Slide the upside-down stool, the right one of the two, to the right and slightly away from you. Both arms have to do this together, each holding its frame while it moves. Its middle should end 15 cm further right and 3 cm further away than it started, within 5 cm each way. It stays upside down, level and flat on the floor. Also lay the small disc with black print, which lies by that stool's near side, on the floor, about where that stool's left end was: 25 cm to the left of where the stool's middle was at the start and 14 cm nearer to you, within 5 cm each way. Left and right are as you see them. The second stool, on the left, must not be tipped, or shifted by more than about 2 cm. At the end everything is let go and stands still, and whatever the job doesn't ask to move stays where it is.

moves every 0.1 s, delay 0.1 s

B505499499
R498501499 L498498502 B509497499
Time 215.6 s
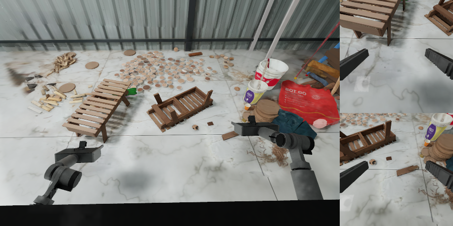C550 R597676381499565576600498503092e604637253 L400696356497570571600500504092e401640230 E500548

R498501499 L498498502 B514496500
R498501500 L498499502 B517494500
L498499502 B517494500
L499499502 B517493500
L499499501 B517494500
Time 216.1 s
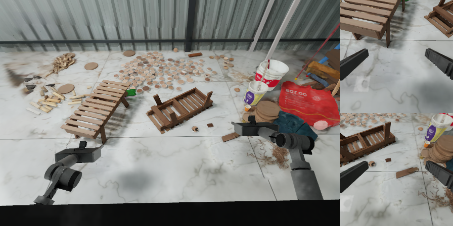C550 R597676381499565576600498503092e604637253 L400696356497570571600500504092e401640229 E500548

L499499501 B517494500
L499499501 B518494500
L498499502 B518493500
L498499502 B517493500
L499499502 B517493500
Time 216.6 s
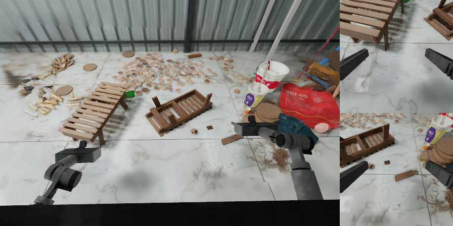C550 R597676381499565576600498503092e604637253 L400696356497570571600500504092e401640229 E500548

B517494500
L499498501 B517494500
L498498501 B517494500
L498499502 B517494500
L499499502 B517493500
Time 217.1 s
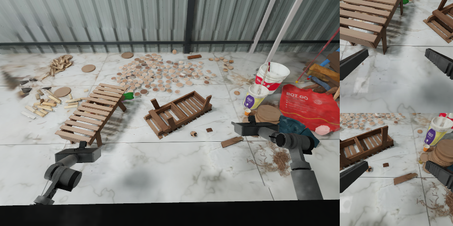C550 R597676381499565576600498503092e604637253 L400696356497570571600500504092e401640230 E500548

B518493500
L499499501 B518493500
L498499501 B518494500
L498499501 B517494500
L499499502 B517494500
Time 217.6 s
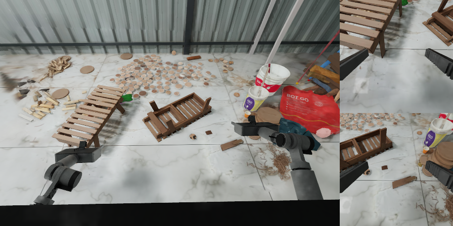C550 R597676381499565576600498503092e604637253 L400696356497570571600500504092e401640229 E500548

L499499502 B517494500
L499499502 B517494500
L498499501 B517493500
L498499501 B517493500
L499499502 B517493500
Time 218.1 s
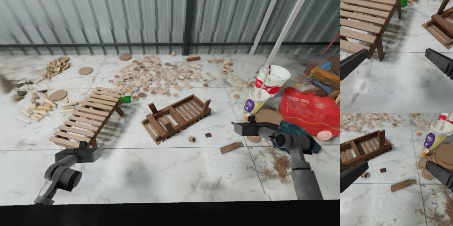C550 R597676381499565576600498503092e604637253 L400696356497570571600500504092e401640230 E500548

L499499502 B518494500
L499498501 B518494500
L499498501 B518494500
L498499502 B517494500
L498499502 B517493500
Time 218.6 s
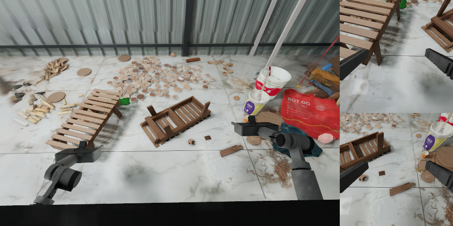C550 R597676381499565576600498503092e604637253 L400696356497570571600500504092e401640229 E500548

B517493500
B517493500
L499499502 B517494500
B517494500
B517494500
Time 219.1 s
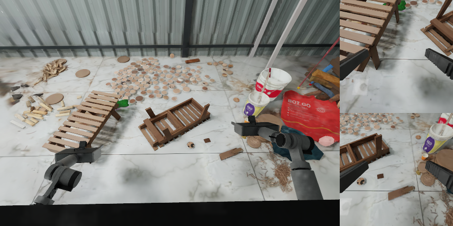C550 R597676381499565576600498503092e604637253 L400696356497570571600500504092e401640229 E500548

B517494500
B518493500
B518493500
B518493500
B517494500
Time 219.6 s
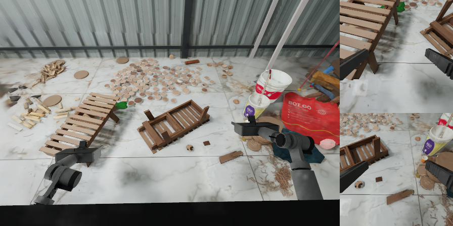C550 R597676381499565576600498503092e604637253 L400696356497570571600500504092e401640229 E500548

B517494500
B517494500
B517494500
B517493500
B517493500
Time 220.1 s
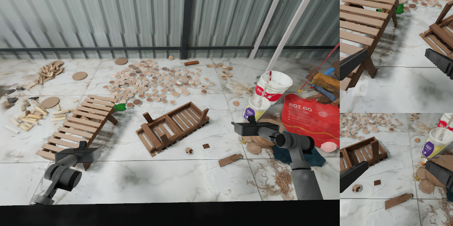C550 R597676381499565576600498503092e604637253 L400696356497570571600500504092e401640230 E500548

B517493500
B518494500
B518494500
B518494500
B517494500
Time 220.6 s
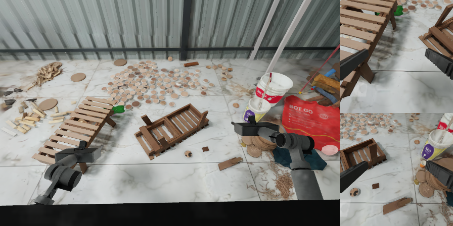C550 R597676381499565576600498503092e604637253 L400696356497570571600500504092e401640230 E500548

B517493500
B517493500
B517493500
B517494500
B517494500
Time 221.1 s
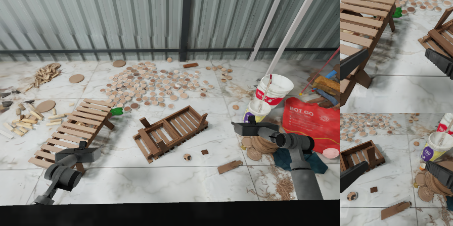C550 R597676381499565576600498503092e604637253 L400696356497570571600500504092e401640230 E500548

B517494500
B517494500
B518493500
B518493500
B518493500
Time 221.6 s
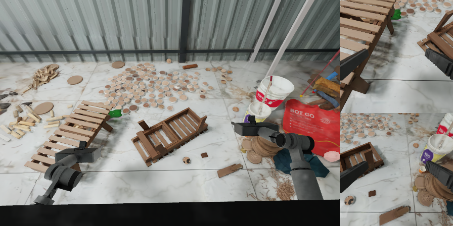C550 R597676381499565576600498503092e604637253 L400696356497570571600500504092e401640230 E500548

B517494500
B517494500
B517494500
B517494500
B517493500
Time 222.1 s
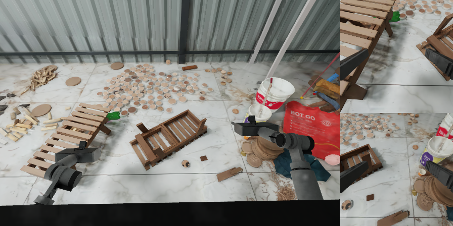C550 R597676381499565576600498503092e604637253 L400696356497570571600500504092e401640230 E500548

B517493500
B517493500
B518494500
B518494500
B518494500
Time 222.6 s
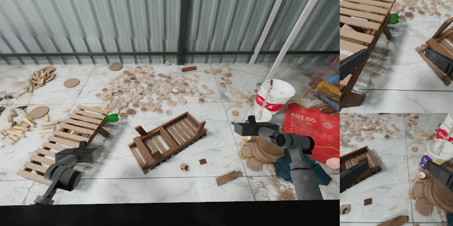C550 R597676381499565576600498503092e604637253 L400696356497570571600500504092e401640230 E500548

B517494500
B517493500
B517493500
B517493500
B517494500
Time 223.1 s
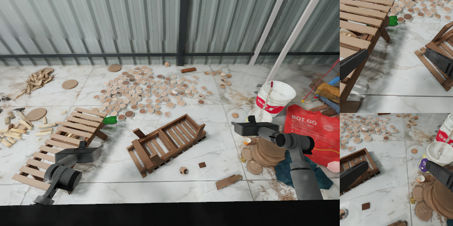C550 R597676381499565576600498503092e604637253 L400696356497570571600500504092e401640230 E500548

B517494500
B517494500
B517494500
B518494500
B518494500
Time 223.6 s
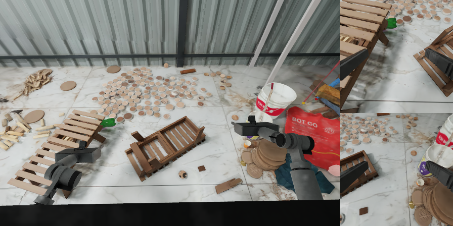C550 R597676381499565576600498503092e604637253 L400696356497570571600500504092e401640230 E500548

B518493500
B517493500
B517493500
B517494500
B517494500
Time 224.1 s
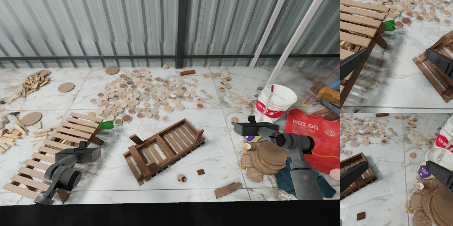C550 R597676381499565576600498503092e604637253 L400696356497570571600500504092e401640230 E500548

B517494500
B517493500
B517493500
B517493500
B518494500
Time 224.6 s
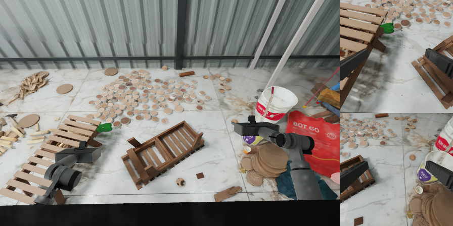C550 R597676381499565576600498503092e604637253 L400696356497570571600500504092e401640230 E500548

B518494500
B518494500
B517494500
B517493500
B517493500
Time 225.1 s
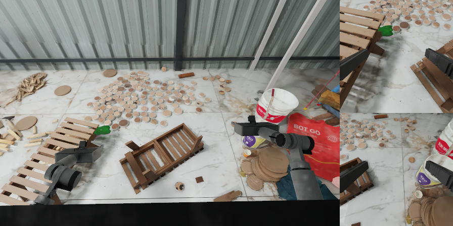C550 R597676381499565576600498503092e604637253 L400696356497570571600500504092e401640230 E500548

B517493500
B517494500
B517494500
B517494500
B517494500
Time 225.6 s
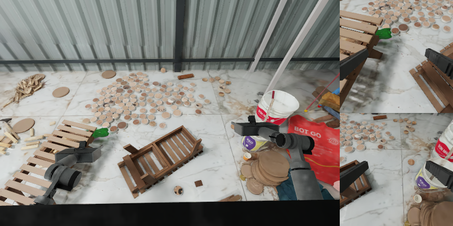C550 R597676381499565576600498503092e604637253 L400696356497570571600500504092e401640230 E500548

B518494500
B518493500
B518493500
B517493500
B517494500
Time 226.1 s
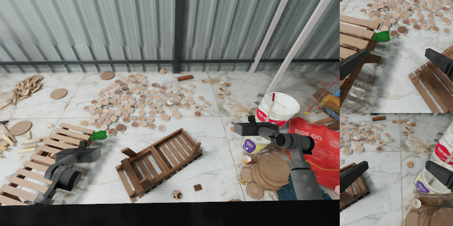C550 R597676381499565576600498503092e604637253 L400696356497570571600500504092e401640229 E500548

B512495500
B508497500
hold
hold
hold
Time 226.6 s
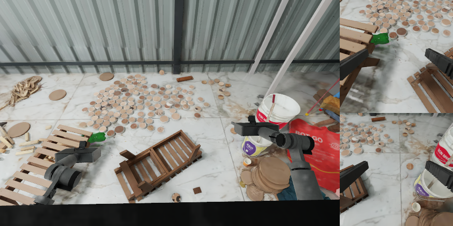C550 R597676381499565576600498503092e605637253 L400696356497570571600500504092e400640230 E500548

hold
R499500498499497499500 L507501497499503500500
R497500497498493498500 L514502493498506501500
R495500495496486495495 L529505486495513502500
R493499493494480492495 L542507480493518503500
R491498492493476491493 L550508477492521503500
R490498491492473490495 L552509476491523503500
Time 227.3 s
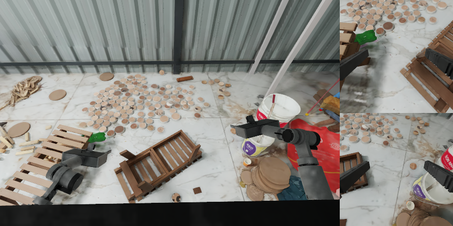C550 R594676379487571569595490529086e612634257 L415699350510576565598503482092e395639231 E500548

R490498490492473490493 L553509475491523503495
R491498490492473490495 L552507476492522503495
R491498491492473490493 L553507476492523504500
R490496492492473490495 L553507476492523504500
R490497491495473489494 L553507476493522504500
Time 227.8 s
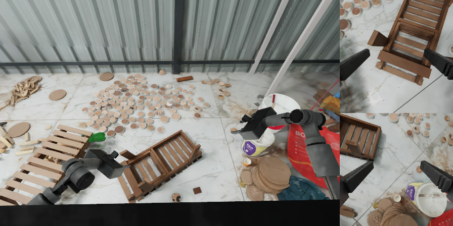C550 R588676373472585545564481575075e621627270 L444703337529586542580502441088e390638241 E500548

R490496491498473488495 L552508477494521505500
R490496492502473488493 L554507476495520506494
R489498491505472488495 L553507477496519506494
R490499491505473488493 L553506477497519506500
R490499490505473488495 L553507476497518507500
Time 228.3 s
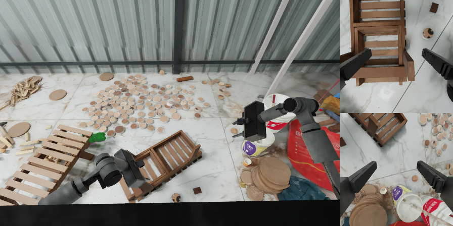C550 R583675367474591531512471595063e623621278 L473708324531593520551502414082e402636255 E500548

R490498491505473488493 L555506477497518506500
R491498491505473488495 L554506477497519506500
R491498492505475490494 L550505479498518506495e557490504
R492499493504478491500 L548505479498517506495e560487499
R495499495503485493500 L537502484498511503500
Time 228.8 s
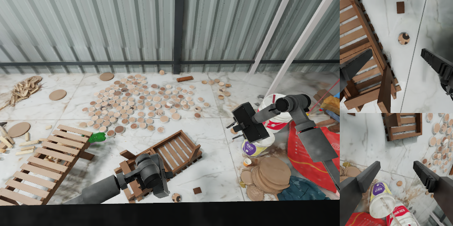C550 R578674363479593528458465584052e624620280 L501712311524597505517501402078e426632263 E500548

R497499497502491496500 L522501491498506502500
R499500499501496498500 L510500497499503501500
Le506501493
Le504502492
hold
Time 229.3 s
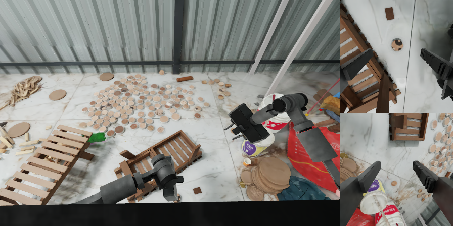C550 R576674361480594528446466577052e624619281 L509713308521598501509500400077e438628264 E500548

hold
hold
R500507500e500507500 L500507500e499508499
R500514500e500514500 L500514500e499515499
R500518500e500517500 L500518500e499518499
R500518499e500517500 L500518500e499518499
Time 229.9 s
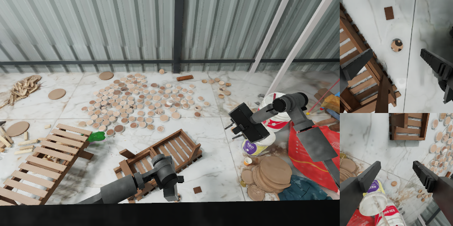C550 R576673362480594529446465577052e624619281 L509712308521598501509499400077e438628264 E500548

R500517500e499517500 L500517500e499518499
R500517500e499517500 L500517500e499518499
R500518500e500517500 L500518500e499518500
R500518500e500517500 L500518500e499518500
R500518500e499517500 L499518500e499518499
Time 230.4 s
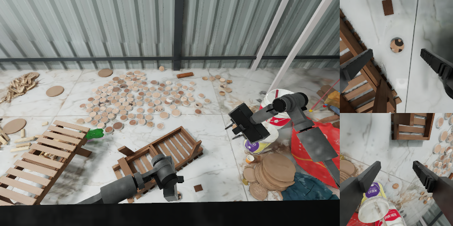C550 R576673362481594528446465577052e624619281 L509712308521598501509499400077e438628263 E500548

R500518500e499517500 L500518500e499518499
R499517500e500517500 L500517500e500518500
R500518500e500517500 L500517500e499518500
R500518500e500518500 L501518500e500518500
R500518500e499518500 L500518500e500518499
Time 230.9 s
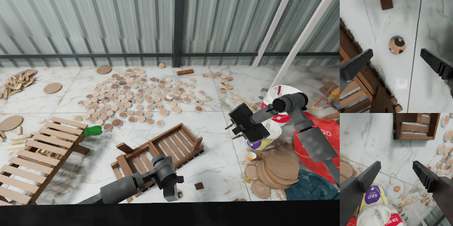C550 R576673362481594528446465577052e624619281 L509712308521598501509499400077e438628263 E500548

R500517500e499517500 L500518500e499518499
R500517500e500517500 L500517500e499517500
R500518500e500517500 L500517500e499518500
R500512500e500511500 L500512500e499512500
R500506500e500505500 L500506500e500506499
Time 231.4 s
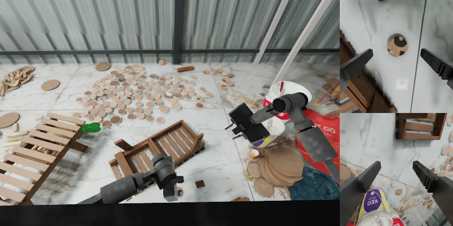C550 R576674362481594528446466577052e624618281 L509712308521598501509499400077e438628263 E500548

R500502500e500503500 L500503500e500503499
R500502500e500503501 L499503500e499504500
R500503500e500504501 L500502500e499505500
R500503500e500505501 L500503500e499506500
R500503500e500504501 L500504500e499505500
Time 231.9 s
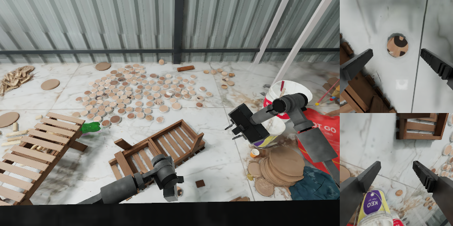C550 R576674361480594528446465577052e624619281 L509712308521598501509499400077e438628263 E500548

R500503500e500503501 L500502500e499504500
R500503500e501503501 L500502500e499505500
R500503500e501504501 L500503500e499506500
R500504499e500504500 L500504500e500504499
R500503500e500503500 L500503500e500503499
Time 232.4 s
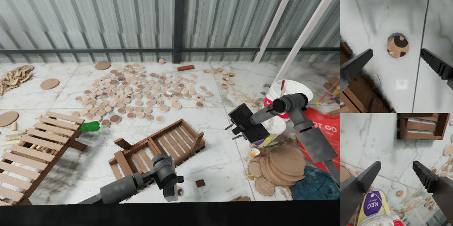C550 R576674361480594528446465577052e624619281 L509712308521598501509499400077e438628263 E500548

R500502500e500503501 L500503500e500504500
R499502500e500504501 L500502500e499505500
R500503500e501505501 L500502500e499506500
R500503500e500503501 L500503500e500504500
Re500501501 Le500502500
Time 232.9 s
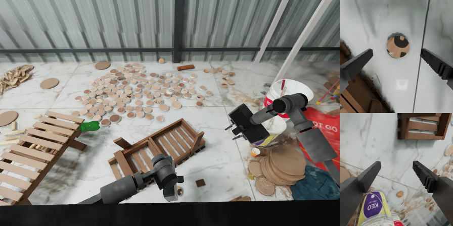C550 R576674361480594528446466577052e624619280 L509712308521598501509499400077e438628263 E500548

Re500501501 Le499502500
Re500501501 Le499502500
Re500501501 Le500502500
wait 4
L501505499
L503510498
L503515499
L504518500e511498495
L503514500e510498494
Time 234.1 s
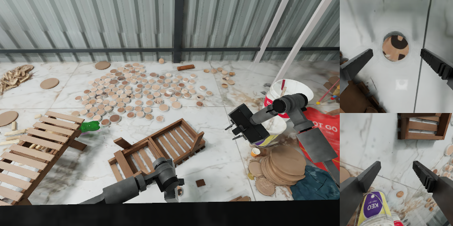C550 R576674361480594528446466577052e624619280 L510718307521598501508499400077e440628263 E500548

L503509498
L502507500
L501507501
L501504500
hold
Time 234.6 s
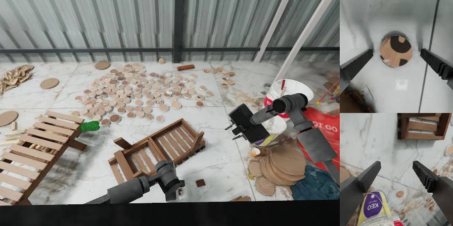C550 R576674361480594528446466577052e624619280 L511723307521598501509499400077e443626263 E500548

hold
hold
hold
L500501500500500500460
L500501500501500500460
L500500500501500500460
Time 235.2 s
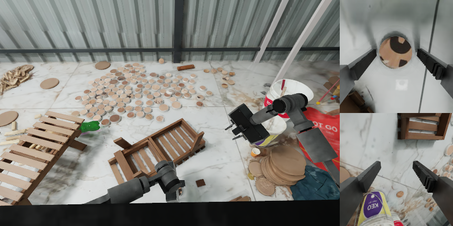C550 R576674361480594528446466577052e624619280 L511723307521598501509499400060e443626263 E500548

L499500501500500500460
L500500500500500500460
L500500500500500500460
L500501500500500500460
L500493499
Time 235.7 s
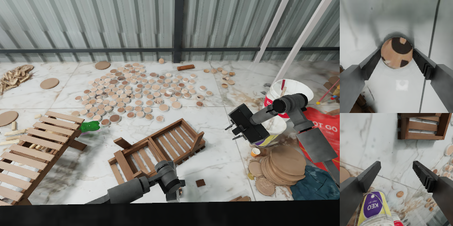C550 R576674361480594528446466577052e624619280 L511722308521598502509500400049e443627262 E500548

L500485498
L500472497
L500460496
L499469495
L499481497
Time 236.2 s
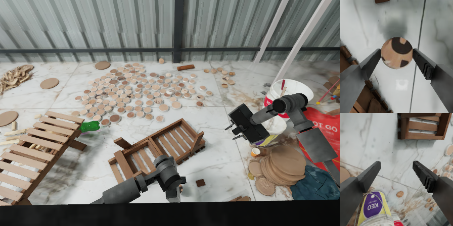C550 R576674361480594528446466577052e624619280 L512708307522598502509500400047e441628260 E500548

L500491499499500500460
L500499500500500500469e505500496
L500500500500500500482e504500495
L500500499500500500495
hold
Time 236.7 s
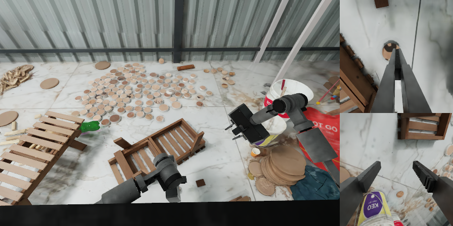C550 R576674361480594528446466577052e624619280 L511705306521598502509500400000e442629258 E500548

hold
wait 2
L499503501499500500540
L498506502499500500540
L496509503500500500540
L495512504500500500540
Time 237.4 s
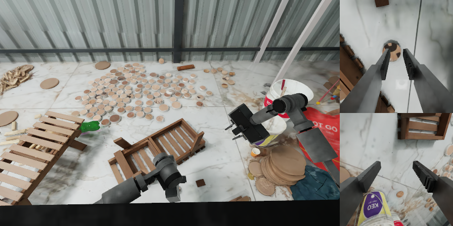C550 R576674361480594528446466577052e624619280 L511706306521598501509499400027e442629259 E500548

L494513504500500500540
L494513504500500500529
L494513504500500501516
L495513504
L499514503
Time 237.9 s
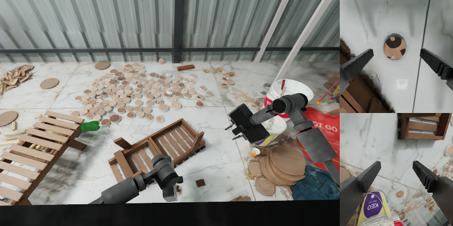C550 R576674361480594528446466577052e624619280 L508713308520598501509499400076e441629260 E500548

L502515501
L502515500
L503513500
L503510500
L503508500
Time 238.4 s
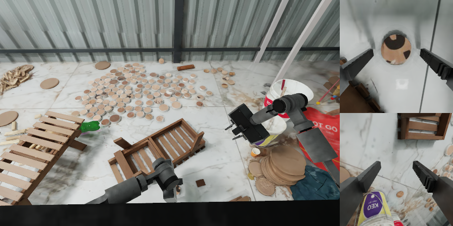C550 R576674361480594528446466577052e624619280 L508721309520598501508499400076e442627262 E500548

L502506500
L501504501
L500502500
hold
hold
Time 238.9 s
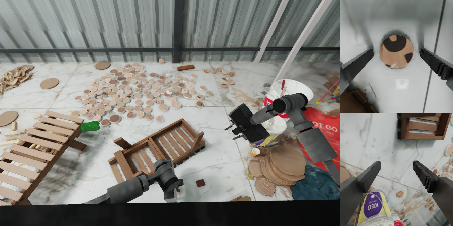C550 R576674361480594528446466577052e624619280 L509724309520598501508500400076e443626263 E500548

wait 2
L500502500
L500502501
L500501501500500499460
L500501500500500499460
L501501499500500500460
L500500500500500500460
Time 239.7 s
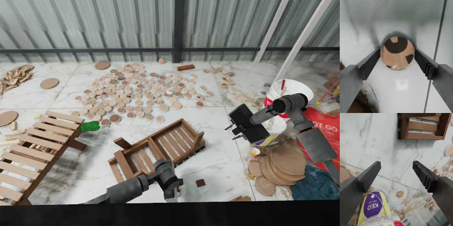C550 R576674361480594528446466577052e624619280 L509724309521598501508500400051e443626263 E500548

L500500500500500500460
L500501499500500500460
L500500500500500500460
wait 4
L500493499
L500485498
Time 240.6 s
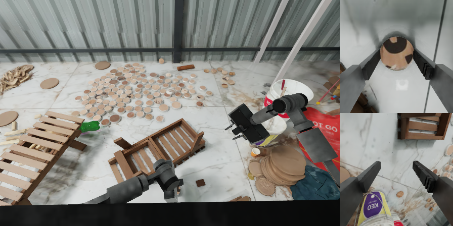C550 R576674361480594528446466577052e624619280 L509723309521598501509500400049e443626263 E500548

L501471498
L501460496
L500470495
L500480498
L500491499
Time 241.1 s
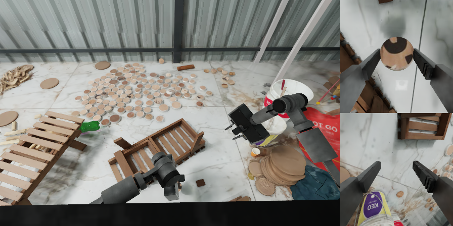C550 R576674361480594528446466577052e624619280 L510708308522598501509499400049e442628260 E500548

hold
hold
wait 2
L499492500
L500484499
L500468499500498500490
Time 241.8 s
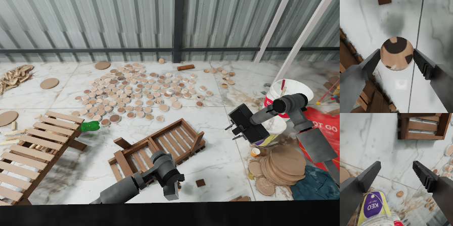C550 R576674361480594528446466577052e624619280 L509704307521598501509499400049e442629259 E500548

L500452501500497500490
L493446501500497500490
L485444502500497500490
L467459504500496500490
L451474506500496500490
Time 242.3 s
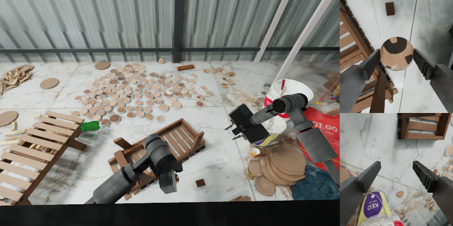C550 R576674361480594528446466577052e624619281 L504678308521598502514499401048e442628260 E500548

L443488508500496500490
L439499508500497501490
L439501508500497501490
L440501507500497501490
L439501507500497500490
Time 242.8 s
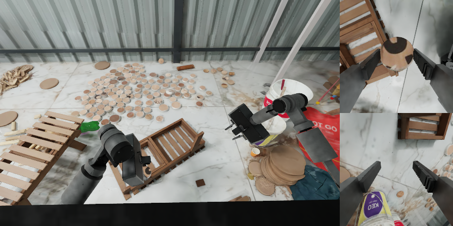C550 R576674361480594528446466577052e624619281 L473673312520598504521500402048e427633259 E500548

L440500508500497500490
L438502508500496501490
L440501508500496500490
L440500509500496500490
L439500508500496501490
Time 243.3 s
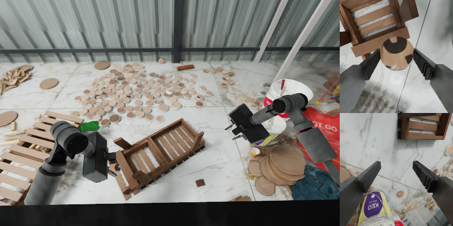C550 R576674361480594528446466577052e624619281 L441674315520598505527499404048e408636256 E500548

L441508508500495500490
L443515508500495500490
L460534507e470499484
L478551505e480502480
L493555503
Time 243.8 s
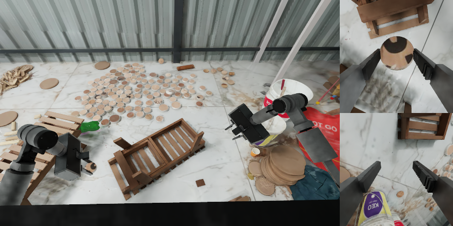C550 R576674361480594528446466577052e624619281 L414685319519598507534500406048e392636251 E500548

L503554500500499500490
L504537501
L503523500
L501510501
L500502500
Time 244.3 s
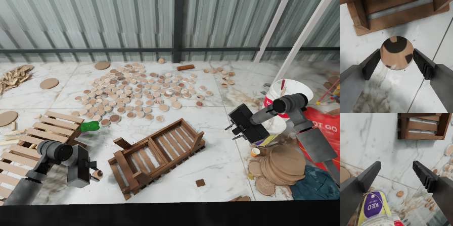C550 R576674361480594528446466577052e624619281 L414705320520598507535499406048e392637245 E500548

hold
hold
L503509501
L505518503
L508528504
L510536505
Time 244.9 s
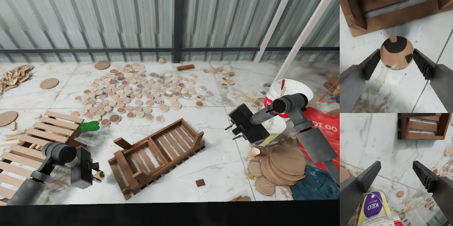C550 R576674361480594528446466577052e624619281 L415711320520598507535499406048e393637246 E500548

L509530504
L507520504
L504514502
L503510501
L501505501
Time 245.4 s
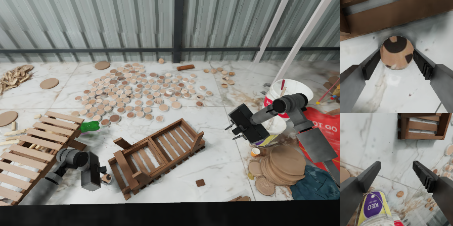C550 R576674361480594528446466577052e624619281 L419723322520598506535499406048e397637248 E500548

hold
hold
hold
L500500500499500500517
L500500499499500500517
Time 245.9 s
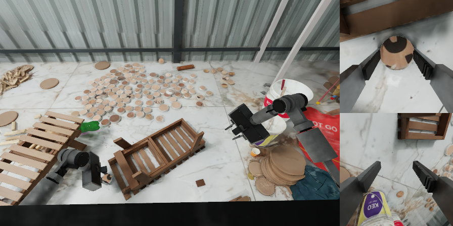C550 R576674361480594528446466577052e624619281 L419724322520598506535499406049e397637248 E500548

L501501500500500500514
hold
hold
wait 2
R493500498 L498494499
R486500495 L497488499
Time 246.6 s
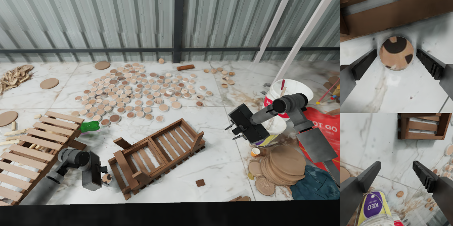C550 R576674361480594528446466577052e624619281 L420723322520598506535499406064e397637248 E500548

R471500490 L498477499501506501500
R458500486 L497468499502511502500
R450501483 L502468500503520503500
R445501481 L508470503505529504500
R444500481 L515475504505530505500
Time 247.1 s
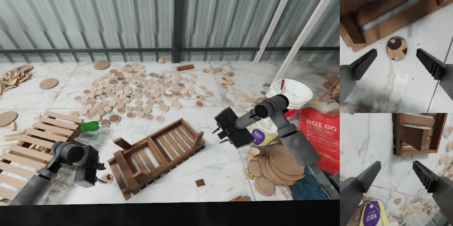C550 R556674355480594529447465577052e614622282 L420709322518598506511504401064e393636250 E500548

R445500481 L521479506505529505500
R445504482 L525484508505530504500
R445508483 L528489509506530503500
R451523489 L525491509507529502505
R461538495 L522492507507530501505
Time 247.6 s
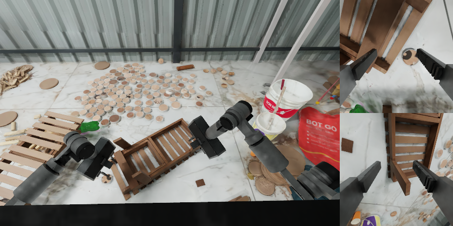C550 R527676345480594529446465576052e596625282 L432700326514599507454513412065e390633259 E500548

R475544501 L519493506506527500500
R489547507 L517495506506524500500
R494533505 L512496504504517501500
R496519503 L507498502502509501500
R498509501 L504499502501504500500
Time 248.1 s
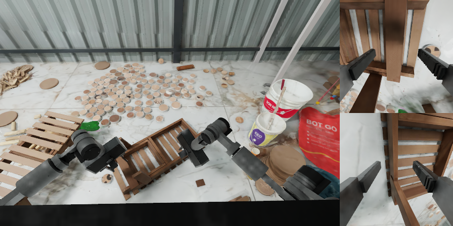C550 R518698346480594528446466577052e587627279 L441697329517598511421520441069e388630264 E500548

R498502500 Le496498503
Le496498502
hold
hold
hold
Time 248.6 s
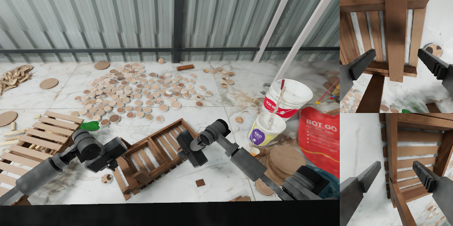C550 R517699346480594528446465577052e586627278 L442697330517598511420520444069e387629266 E500548

R498508501 L501508500
R496516502 L503516501
R493528504 L506529503
R491538507 L509540505
R493531506 L507532503
R496520504 L505520502
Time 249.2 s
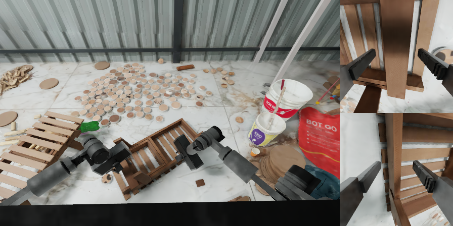C550 R515713348481594528446466577052e581626278 L444710331517598510420520443069e390630265 E500548

R498509503499500500460 L502510501501500500460
R498501501500500500460 L501502500501500500460
R499500500500500500460 L499501500500500500460
R500500500500500500473 L500500500500500500460
R500500500500500500481 L500500500500500500460
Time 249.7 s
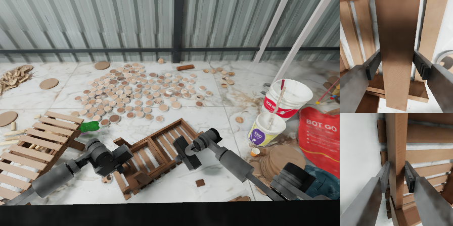C550 R514716349481594528446466577020e578625279 L445714332517598511420520443043e392631265 E500548

R500500500500500500481 L500500500500500500460
R500500500500500500481 L500500500500500500460
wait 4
R503499501 L503499501
R506497501 L506497501
R513498502 L513497502
R518500503 L518499503
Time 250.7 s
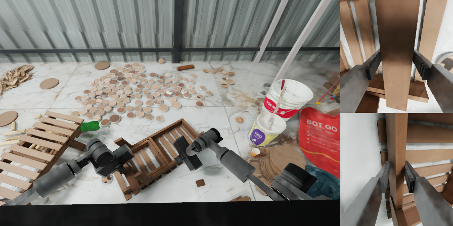C550 R516716348482594527446467577020e580626279 L447714331517598511420520443043e394631266 E500548

R524500505 L524500505
R528500506 L528500505
R532501506 L531499506
R534501506 L533499506
R534500507 L535499506
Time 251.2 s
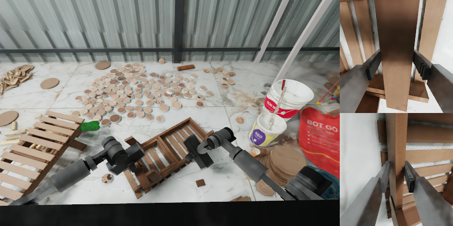C550 R530716351481594527445467577020e590628278 L461714334516598510420519443043e405630270 E500548

R534500507 L535499506
R532500505 L532500506
R530500505 L530499506
R525500505 L525499505
R521500504 L521500504
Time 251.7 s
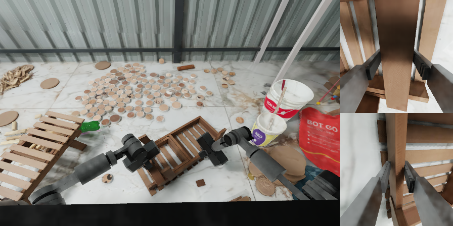C550 R547716354481594527445467577020e601628277 L477714337516598510420519443043e419627275 E500548

R514501503 L515501502
R508502502 L509501502
R504502501 L504500501
L502500501
hold
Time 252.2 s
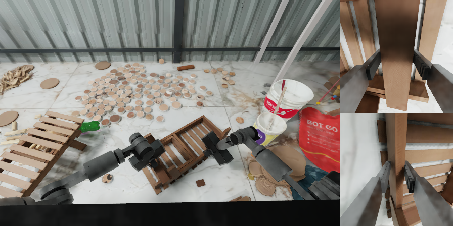C550 R552716356481594527446467577020e605628276 L482714338516598511420519443043e424624277 E500548

hold
R500500500500500500525 L501500500500500500523
R499500500500500500525 L501500500500500500523
R500500501500500501521 L501500500500500499519
R500500500500500500508 L500500500500500500506
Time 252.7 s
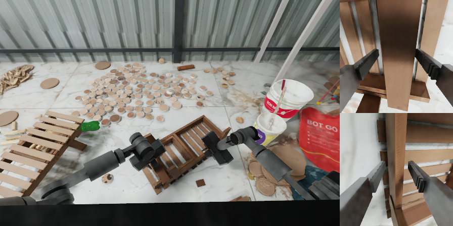C550 R552716356481594528445466577040e605628276 L483713339516598511420520444061e424624278 E500548

hold
hold
hold
R502494498 L499493499
R503487496 L498486499
R507473491 L494472496
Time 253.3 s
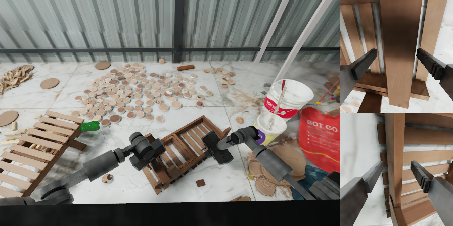C550 R551714355480594528445466577044e606628276 L484711338517598511420520444064e424624277 E500548

R509461488 L492459495
R509456488 L490457494
R511457487 L491455494
R509470490 L493469495
R505483494 L496482498
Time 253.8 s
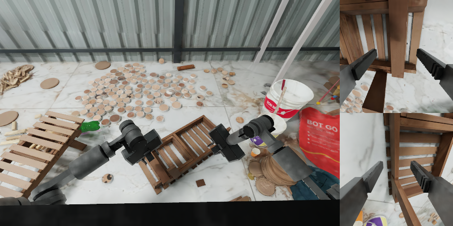C550 R556693350481594528445466576044e615627274 L480690336517598512420520444064e418625278 E500548

R501492497 L499491500
L499498500
hold
hold
hold
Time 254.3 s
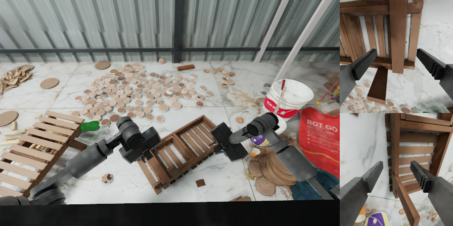C550 R557690349481594528445466576044e617627274 L479686336517598511420520444064e418625278 E500548

hold
hold
hold
hold
hold
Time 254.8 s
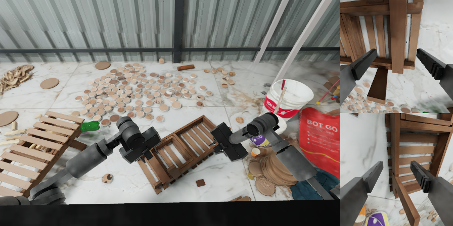C550 R557690349481594528445466577044e617627274 L479686336517598511420520444064e418625278 E500548

hold
hold
hold
hold
hold
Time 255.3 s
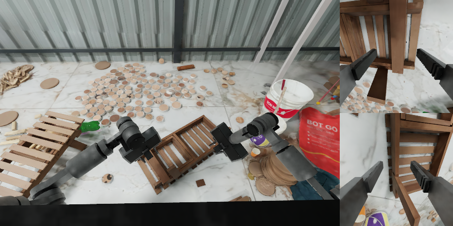C550 R557690349481594528445466577044e617627274 L479686336517598511420520444064e418625278 E500548

done
